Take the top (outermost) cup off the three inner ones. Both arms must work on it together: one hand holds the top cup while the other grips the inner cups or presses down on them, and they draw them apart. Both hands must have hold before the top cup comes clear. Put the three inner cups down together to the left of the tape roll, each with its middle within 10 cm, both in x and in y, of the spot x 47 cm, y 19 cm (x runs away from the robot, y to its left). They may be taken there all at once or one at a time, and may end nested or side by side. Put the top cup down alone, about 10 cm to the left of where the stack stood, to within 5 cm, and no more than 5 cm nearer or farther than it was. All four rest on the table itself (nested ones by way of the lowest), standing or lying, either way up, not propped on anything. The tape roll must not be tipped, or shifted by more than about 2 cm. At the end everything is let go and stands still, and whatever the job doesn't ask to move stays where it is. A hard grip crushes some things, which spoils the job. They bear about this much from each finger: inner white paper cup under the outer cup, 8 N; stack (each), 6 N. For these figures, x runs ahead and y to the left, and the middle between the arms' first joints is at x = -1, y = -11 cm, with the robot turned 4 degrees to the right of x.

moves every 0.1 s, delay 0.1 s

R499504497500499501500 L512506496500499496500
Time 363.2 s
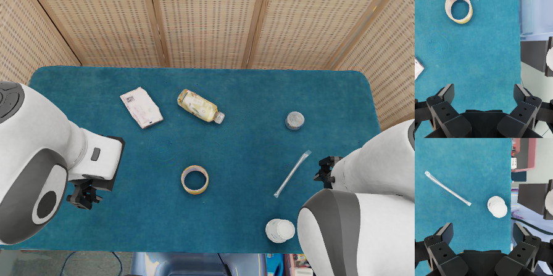C567 R567643272503600499493499400085e557557155 L446641284499600500486500401085e433556166

R499509495 L525513492500498492500
R497516492500498503500 L543523485501497487500
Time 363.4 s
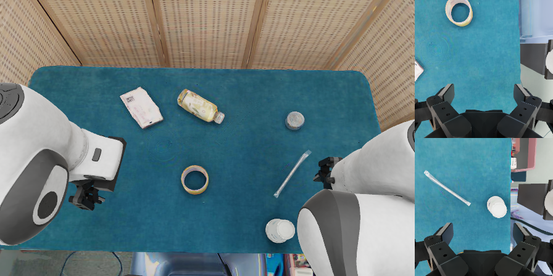C567 R567644271502600499494499400085e557557154 L449642283502600499487500401085e432557166

R496519490500496503500 L551527482501496485500
R496520490501496504500 L554529481501496484500
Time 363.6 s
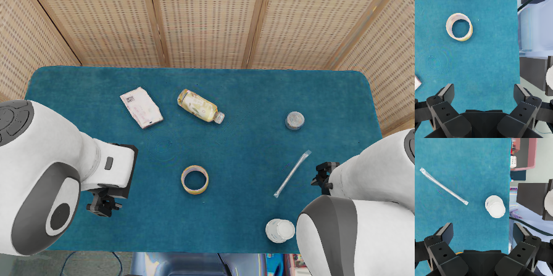C567 R566647269501600498496498400085e558557153 L458647280512599500490501401085e430558164

R497519490501497503500 L553529483501496484500
R497520491500497504500 L553529484501496483500
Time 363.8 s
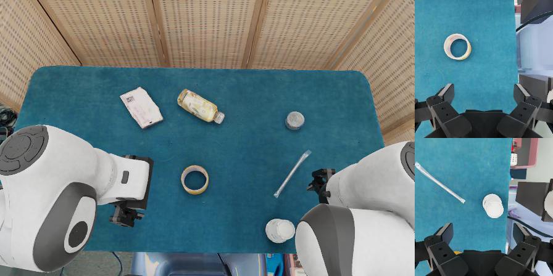C567 R566652267498600499499499400085e559558152 L469653276524597501493502400085e426558163

R497520492500496503500 L554529483500496483500
R497520493501496504500 L554530484500496484500
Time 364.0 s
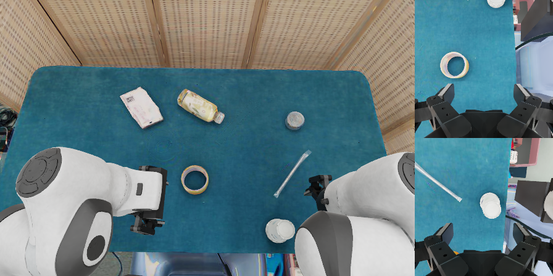C567 R565656265496600498501498400085e559558151 L481659272536593502496503400085e423558165

R497521492500497503500 L554530485501496484500
R497521493500497504500 L553531485501495483500
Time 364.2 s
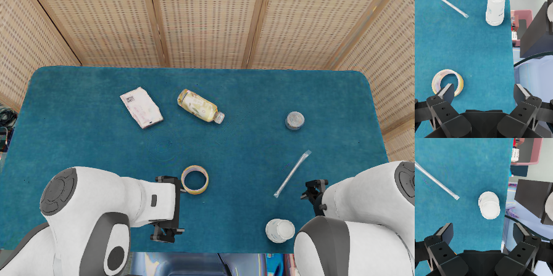C567 R565660263494600498504498400085e560558151 L492665268546589503500503400085e419556172

R497521495500497503500 L552531485501495483500
R497522496501497504500 L553533487501496483500e539482572
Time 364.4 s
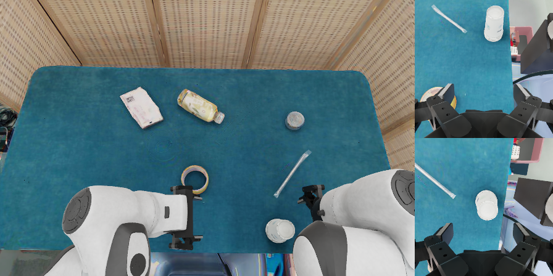C567 R564664262491600498506498400085e561558152 L502671265556583504503503400085e418553183

R498522496500496503500 L558535487501495482500e566487562
R498522496500496504500 L564542485501494480500e584493558
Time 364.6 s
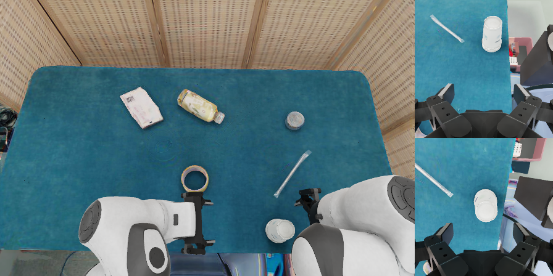C567 R564669261489599498509499400085e562557153 L509675263563578505505503400085e422550194

R498522498500497504500 L573550481502493477500e594501560
R499521499501497503500 L575553484503492477500e598509561
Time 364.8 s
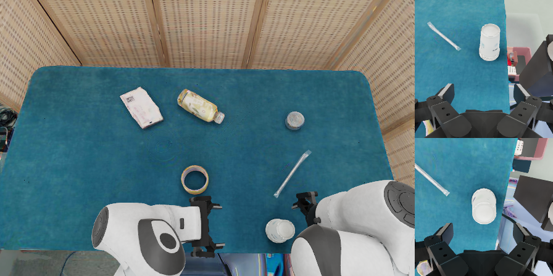C567 R563674260487599497512499401085e563556156 L517680260570572504506500400085e431549200

R499519499500497502500 L572554490504491477500e598519561
R499514500500498502500 L557548499504491481500e582524553
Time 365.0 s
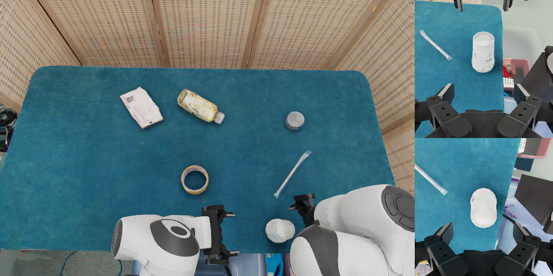C567 R563678259485599497514499401085e564555159 L528687256578563505508498400085e445550209

R499510501500499502500 L537539503504493487500e562524540
R499505501 L513517503502497496500
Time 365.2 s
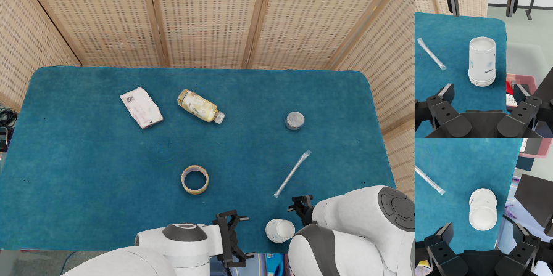C567 R563680259484599497515499401085e565554162 L538697255584552512514499401085e460554218

L500496502
L499493502
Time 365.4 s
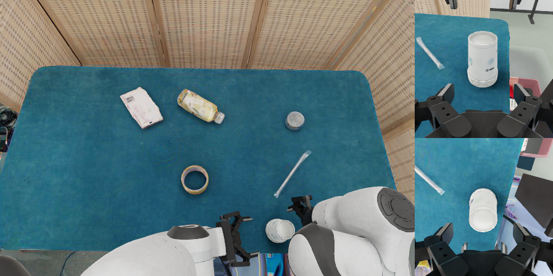C567 R563681259483599497515499401085e565553163 L540699256585550514516500401085e465557222

L500501498
L500503499
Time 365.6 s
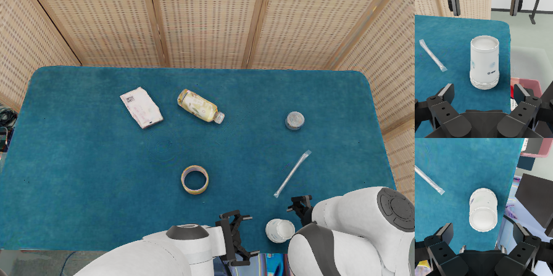C567 R563681259483599497515499401085e565553163 L540698256585551514516500401085e464556221

hold
hold
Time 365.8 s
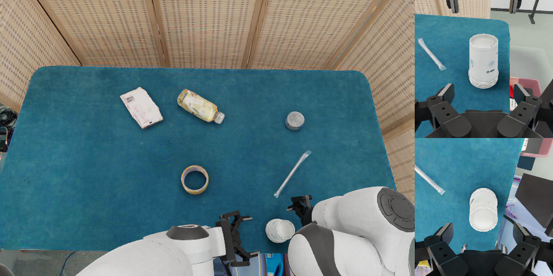C567 R563681259483599497515500401085e565553163 L540699256585550513516500401085e464556221

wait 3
R499511500 L502501500
R498522499 L504502501
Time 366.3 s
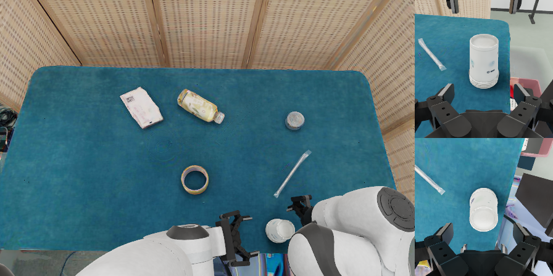C567 R563682259483599497515500401085e565553164 L540699256585550514516500401085e464557221

R497530499 L507505501
R496528499 L509506501
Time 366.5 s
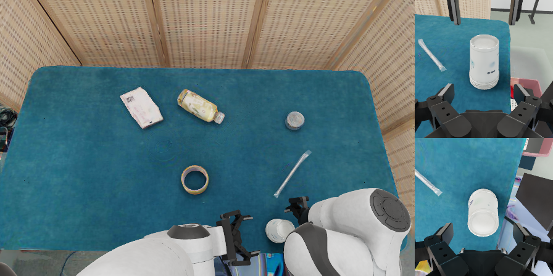C567 R562687259483599497515499401085e566551170 L541699256585550513516500401085e465557221

R496521500 L511507501
R496517500 L511507501
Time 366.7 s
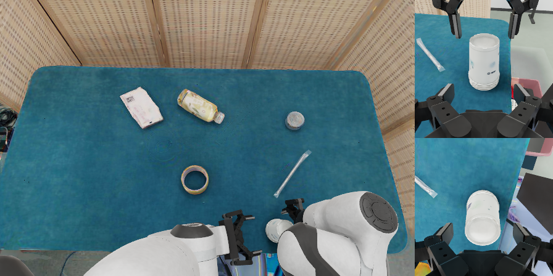C567 R562693259483598496515499401085e566550177 L543700257585551513515500401085e467558222

R498510500501501500473 L510508501
R499506500501501500473e483499510 L511507501
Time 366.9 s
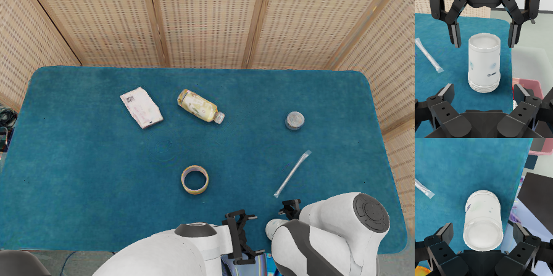C567 R561696259483598496515499401083e564549182 L545702257585551513516500401085e469559223

R500502500501500500476e486500503 L511506502500501499500
R500500500500500500485 L511507502
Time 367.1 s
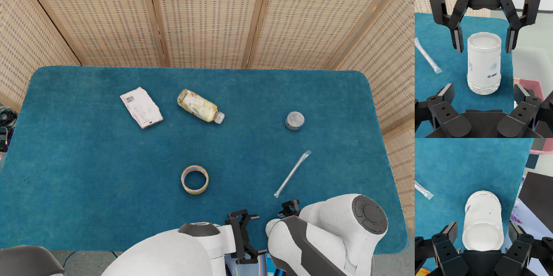C567 R561697259483598497514500401068e561549184 L547703257585551513515500401085e471560224

R503499500499500503495 L510508502
R506498500499500506500 L511507501
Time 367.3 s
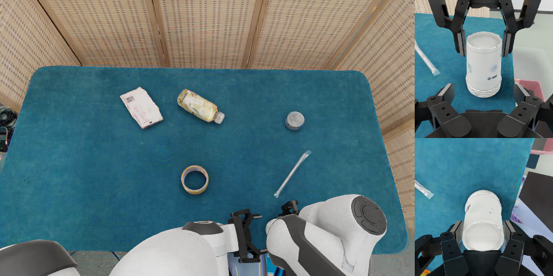C567 R561697259482598497514500401058e560549185 L549704258586550512514500401085e473562225

R510496501498500512500 L512506501
R512495502498500516500 L511507501
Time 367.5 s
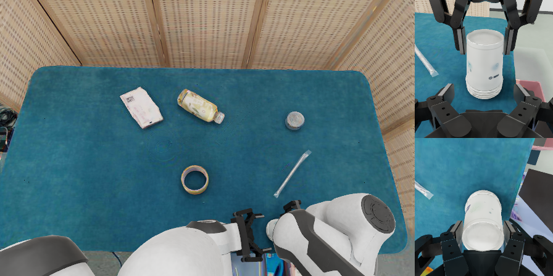C567 R562696259477597496514499401058e561549186 L551705258586550512514500401085e475563226

R514495503498500518500 L510508502
R514496503498499518500 L510507501
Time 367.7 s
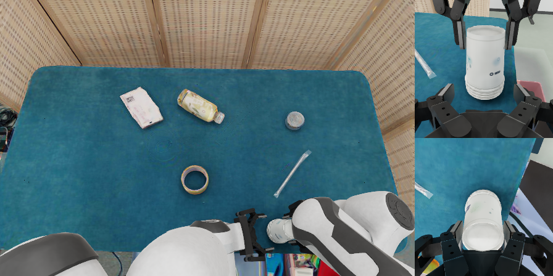C567 R565695259465593495514500401058e564549188 L553707258586550512514499401085e476564227

R510498502497499514500 L509505500
R509497503498500511500 L506504500
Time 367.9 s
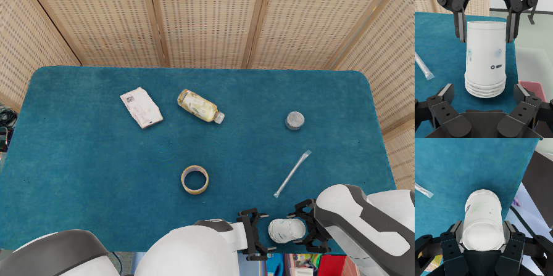C567 R567695259454588493514500401058e566549193 L555708259586550512514499401085e478565227

R503498501499500505500 L503503501
L501502500
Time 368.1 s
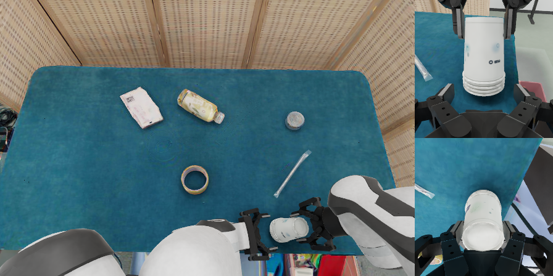C567 R569694260448585492514499401058e568549197 L556708259586550512514499401085e479566227

hold
hold
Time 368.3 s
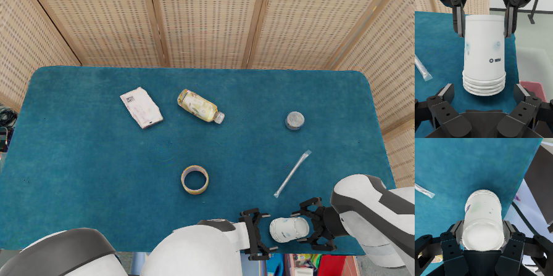C567 R569694260447585492514499401058e568549197 L556709259586550512514499401085e479566228

hold
hold
hold
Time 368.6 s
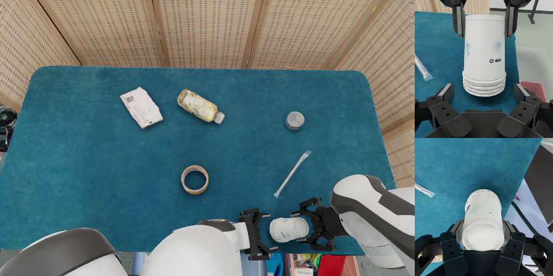C567 R569694260448585492514500401058e568549197 L556709259586550512515500401085e479566228

hold
hold
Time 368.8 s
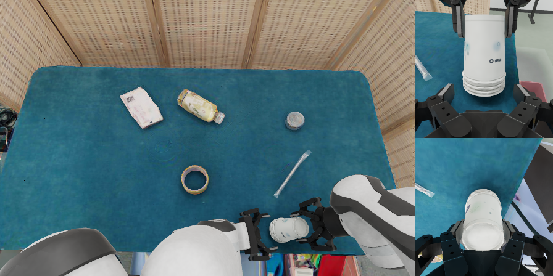C567 R569694260448585492514499401058e568549197 L556709259586550512515500401085e479566228

hold
L510505502
L519510503500501500500
L522512503
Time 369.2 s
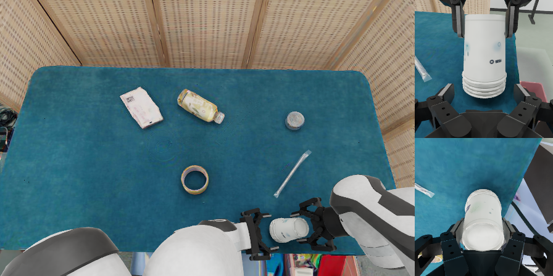C567 R569694260448585492514499401058e568549197 L558710259586550512514500401085e480568228

L516510503
L507503502500500500486
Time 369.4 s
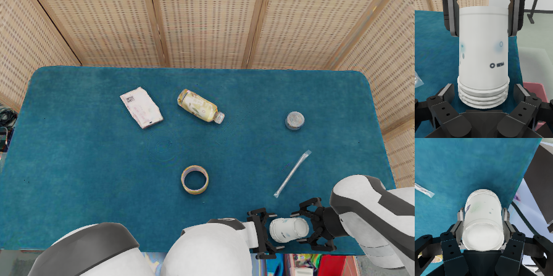C567 R569694260448585492514499401058e568549197 L563713259586550512514500401085e484570229

L503501501500500500486
L500500500500500500489
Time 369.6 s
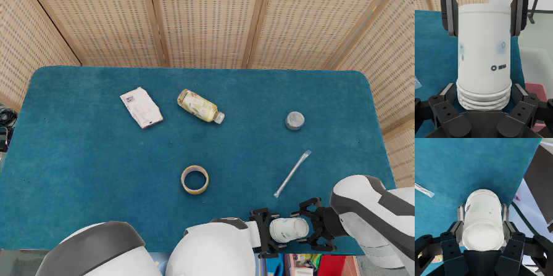C567 R569694260448585492514499401058e568549197 L564713260586550512514500401077e484571229

hold
hold
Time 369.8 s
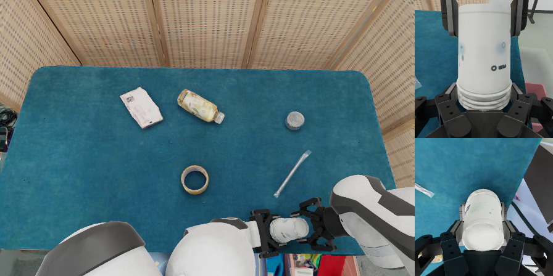C567 R569694260448585492514499401058e568549197 L564713260586550512514500401071e484571229

hold
R503492501
R507483501
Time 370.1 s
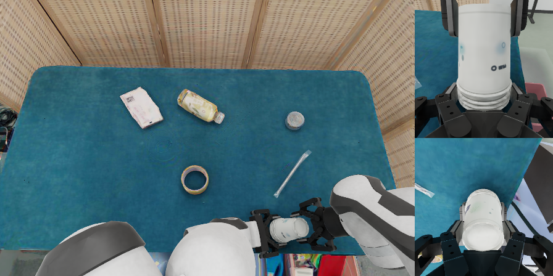C567 R569694260448585492514499401058e568549196 L564713260586550512514500401071e484571229

R513468502
R516460502
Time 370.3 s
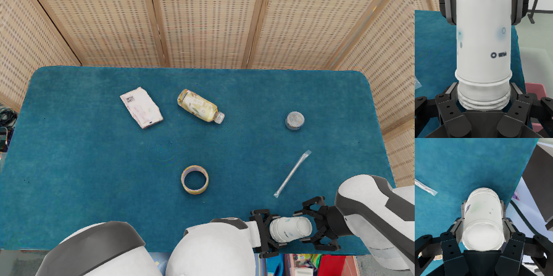C567 R571689260448585492514500401058e567549192 L564713260586550512514500401071e484571229

R517457502
R516458502
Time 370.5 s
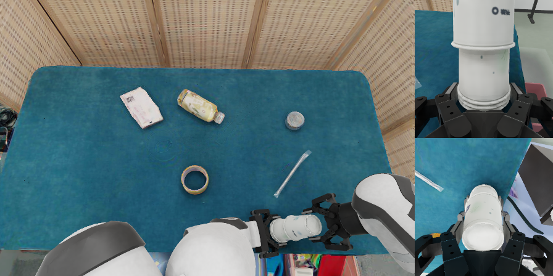C567 R574681261448585492514500401058e566549185 L564713260586550512514500401071e484571229

R512470501 L492495499
R509479501 L485489498
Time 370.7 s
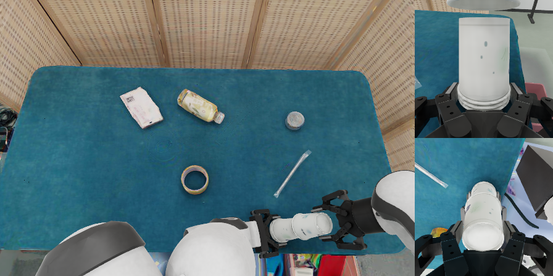C567 R577672261448585492514500401058e565549179 L564713260586550512514500401071e484571229

R504491500 L472478496
R502494500 L466471496
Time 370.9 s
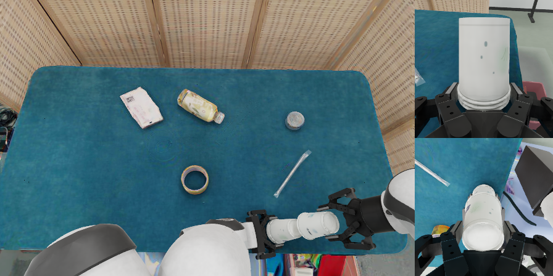C567 R579669261448585492514499401058e564550177 L560711259586550512514500401071e481568228

R498497500 L455472504
R495499500501500499500 L450474513500499498500
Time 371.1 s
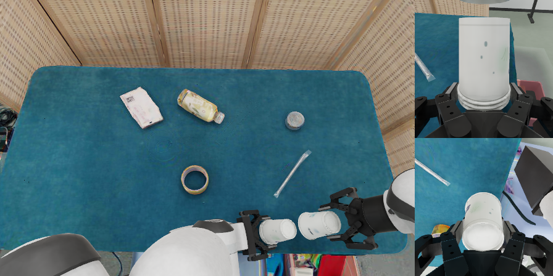C567 R579668261448585492514499401058e564550177 L552705259585551512514500401071e474563226

R488501500501500497500 L444479522
R483501500501500496500 L442481522500499498500
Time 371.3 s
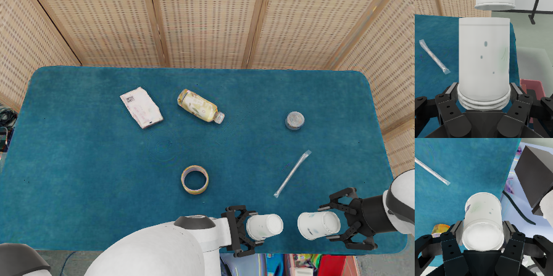C567 R578668261449585492514500401058e563550175 L541700262586550513515500401071e466558225

R479501499500500495500 L442484524500499498500
R478501500501500495500 L443486525500499497500
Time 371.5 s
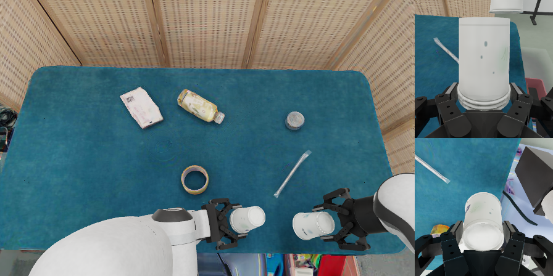C567 R574668261452587492514499401058e562551172 L529697268586549515516501401071e459556224

R476502500501499495500 L442489524
R475502500501500495500 L442491525500500498500
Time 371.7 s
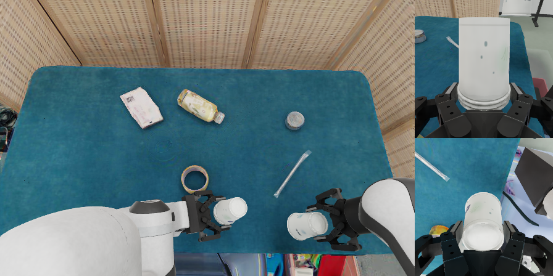C567 R570668261455589492515499401058e560551169 L516694273586548516517501402071e452554224

R475502500501501495500 L442491526500499497500
R475502500502500495500 L442494526500499497500
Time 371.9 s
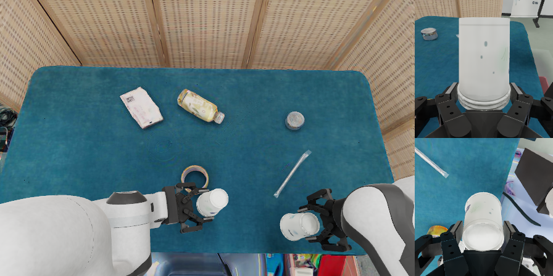C567 R565668261459591493515499401058e559553165 L504693279587547517518501402071e447553226

R475503499501500495500 L442497526
R476503500501500495500 L442498528500500498500
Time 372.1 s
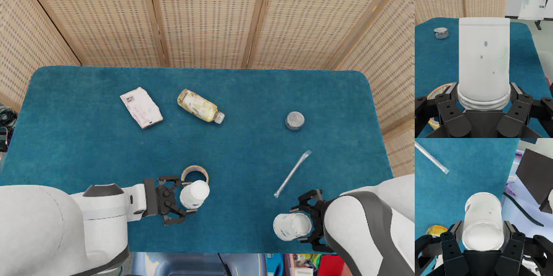C567 R560669260463593494515499401058e558554162 L491692284587545518520501402071e443554228

R476503500501500495500 L443499528500499498500
R475504500501500495500 L442502527499499498500
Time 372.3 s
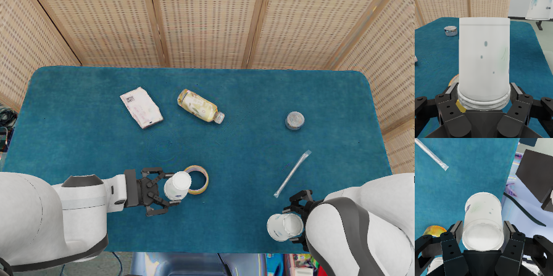C567 R555669260467594494515499401058e557555159 L479691290588544519521501402071e440555232

R475505499501500495500 L443504527499500498500
R475505500501500495500 L443505528500500497500e487519536
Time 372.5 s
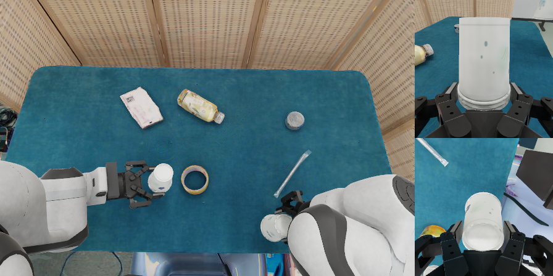C567 R550670260471595494515499401058e557555158 L467692296588543520522501402071e438557237

R476505500502500495500 L443509528e484523538
R476506500501500495500 L443511527500500498500
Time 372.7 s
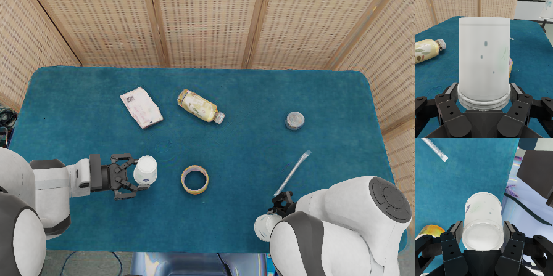C567 R546671260475597495515499401058e557556157 L454693302588542521523500403071e436562245

R478507499501501495500 L451515525500500498500
R480508499501500496500e494499503 L456518523
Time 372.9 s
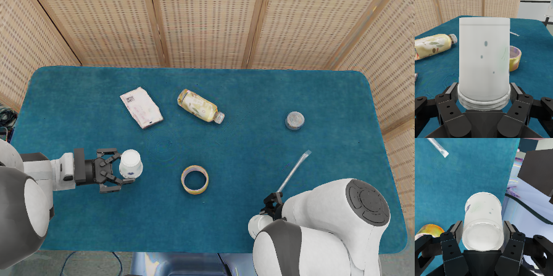C567 R541673259479598496515499401058e556556156 L442696308589541522524501403071e433567252

R485507500501500497500 L468516515500500498500
R489505501 L477513511
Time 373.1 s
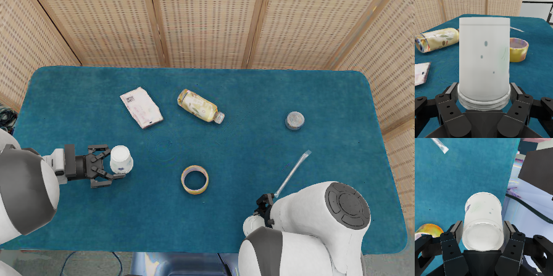C567 R538674259482598496515499401058e556556156 L434700312589540522524500403071e430574259

R494502502 L491506504
R496501501 L497502501
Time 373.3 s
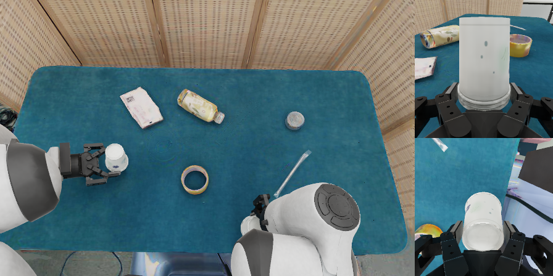C567 R536675259483599497514499401058e555556157 L430702314589539522524500403071e428577262

R497500500 L501498499
R498500501
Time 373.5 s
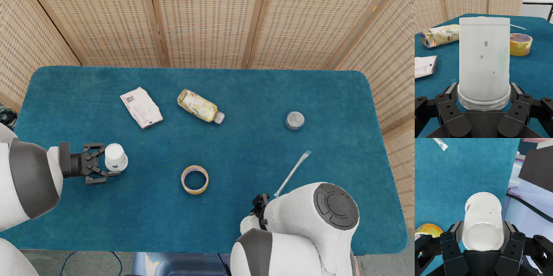C567 R536675259483598497514499401058e555556158 L430703314589539522524500403071e428578263

R498500501
R498500500
R498500500
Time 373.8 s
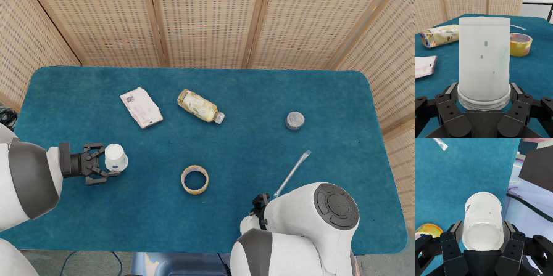C567 R536675259483598497514499401058e555556158 L430702314589539522524500403071e428578263

hold
hold
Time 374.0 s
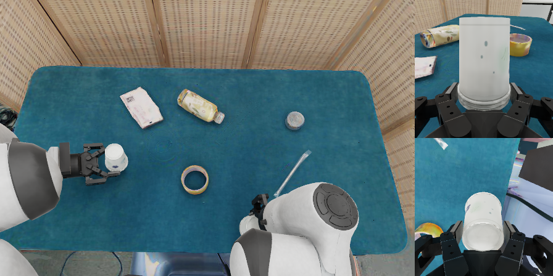C567 R536675259483598497515499401058e555555158 L430702314589539522524500403071e428578263

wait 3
R499517500 L500509500
R499535500500500501500 L500518500
R500550500 L500524501
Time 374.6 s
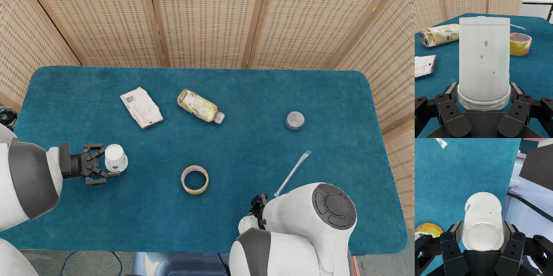C567 R535679259482598496515499401058e555554162 L430704314589539522524500403071e427579263

R500550501500500502500 L500522503
R499537502 L500514503
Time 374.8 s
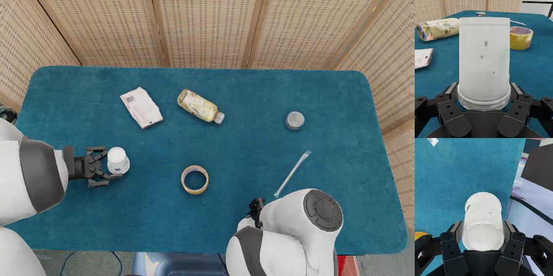C567 R536690259481598496515499401058e556550175 L430709313589540521524500403071e427582266

R499527502 L499510502
R499513502 L500507501
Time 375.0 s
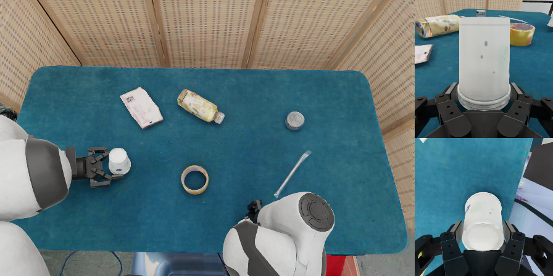C567 R536698259480598496515498401058e556549187 L430712314589540521524500403071e427584268

R498508500 L500505501
R500503500 L501502501
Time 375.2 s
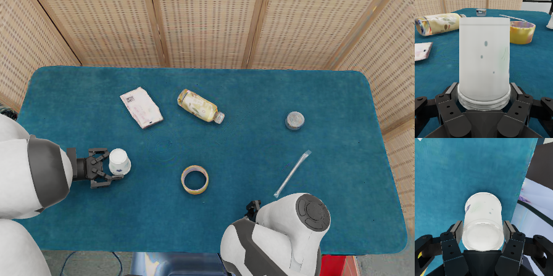C567 R535700259480598496515499401058e555549192 L430713314589540522524500403071e426585268

hold
R499499501501500500527 L500501501500499500515
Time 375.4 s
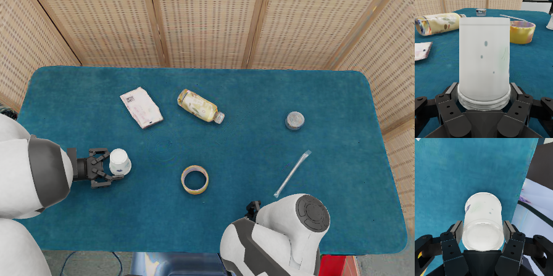C567 R535701259480598496515499401058e555549193 L430713314589540521524500403071e426586268

R500499500500500500527 L499501501500499500515
R500498500500500500524 L498500500500500500512
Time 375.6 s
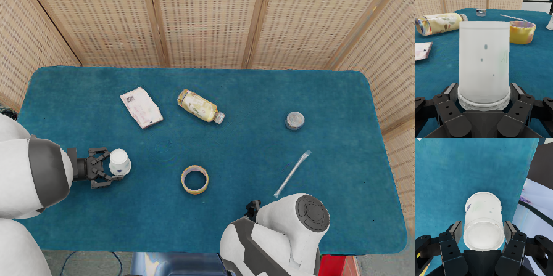C567 R535701259480598496515499401065e555549193 L430713314589540522524500403078e426586268

R501497500500500500515 L497500500
R504484501500500500506 L487494497
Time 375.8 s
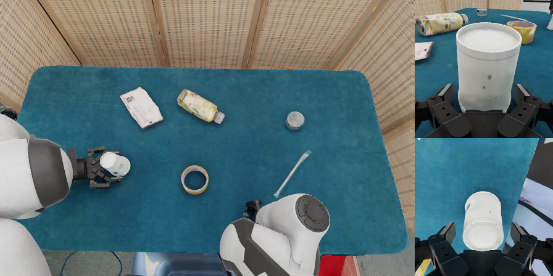C567 R535700259480598496515499401081e555549192 L429713314589540522524500403085e426586268

R506473500 L477488494
R509459500 L465475491
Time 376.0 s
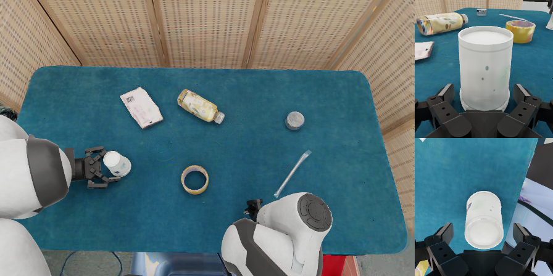C567 R536697260480598496515499401085e556549187 L426712313589540522524500403085e425585268

R509456499 L462466490
R509465500e491512451 L470467492
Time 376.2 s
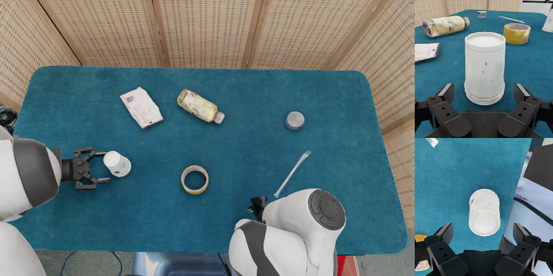C567 R537688260480598497515500401085e556550174 L418706311589540522524500403085e422583266

R507474501e490510468 L480474494e490485485
R504489500 L494489498e494493492
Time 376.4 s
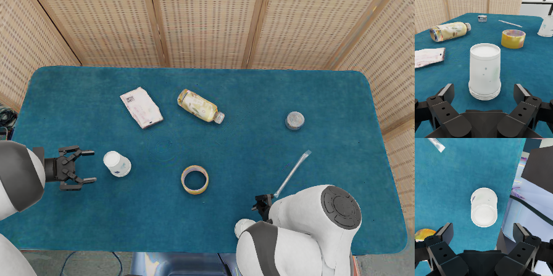C567 R539681260480598497515500401085e555553165 L412700310589540522524500403085e420580263

R501496500 L499497500
R501501499 L502502500
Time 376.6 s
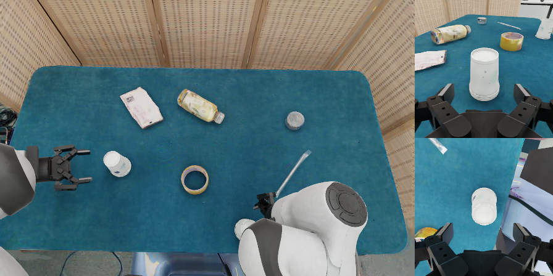C567 R539679260480598496515499401085e553554162 L411697309589539522524500403085e419578261

L501502500
hold
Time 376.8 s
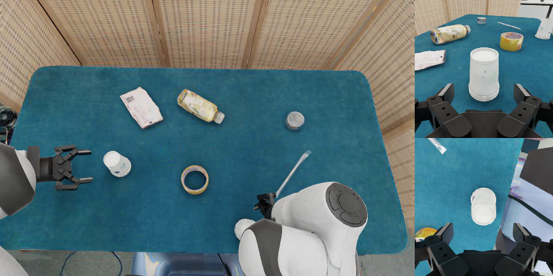C567 R539679260480598496515499401085e553554162 L411698309589539522524500403085e419578261

hold
hold
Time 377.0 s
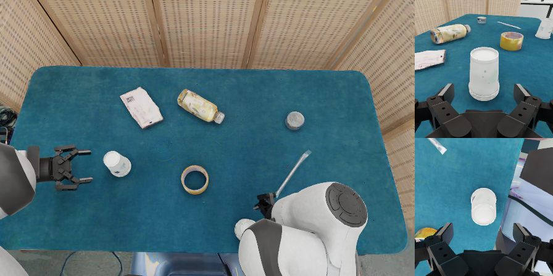C567 R540679260480598496515499401085e553554162 L411698309589540522524500403085e419578261

hold
hold
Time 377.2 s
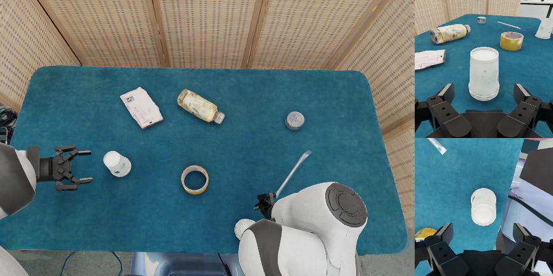C567 R540679260480598496515499401085e553554162 L411698309589540522524500403085e419578261

hold
hold
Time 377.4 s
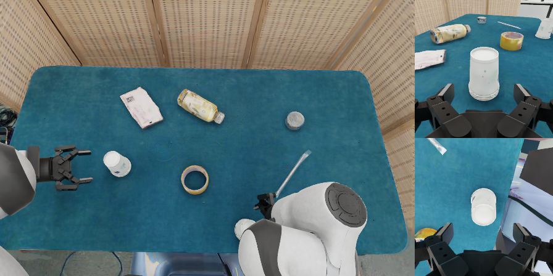C567 R540679260480598496515499401085e553554162 L411698309589540522524500403085e419578261

hold
hold
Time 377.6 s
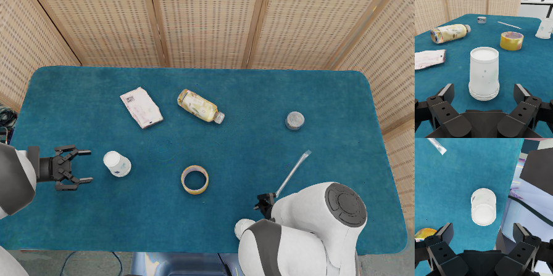C567 R540679260480598496515499401085e553554162 L411698309589540522524500403085e419578261

hold
hold
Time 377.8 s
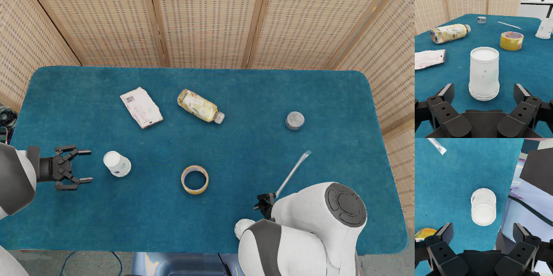C567 R540679260480598496515499401085e553554162 L411698309589540522524500403085e419578261

hold
hold
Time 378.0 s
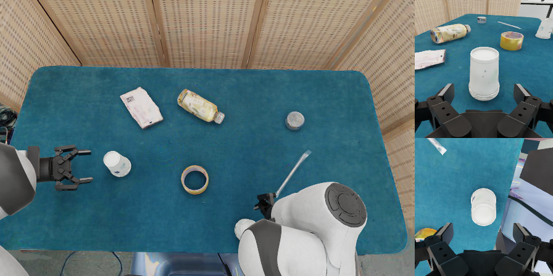C567 R540679260480598496515499401085e553554162 L411698309589540522524500403085e419578261

done
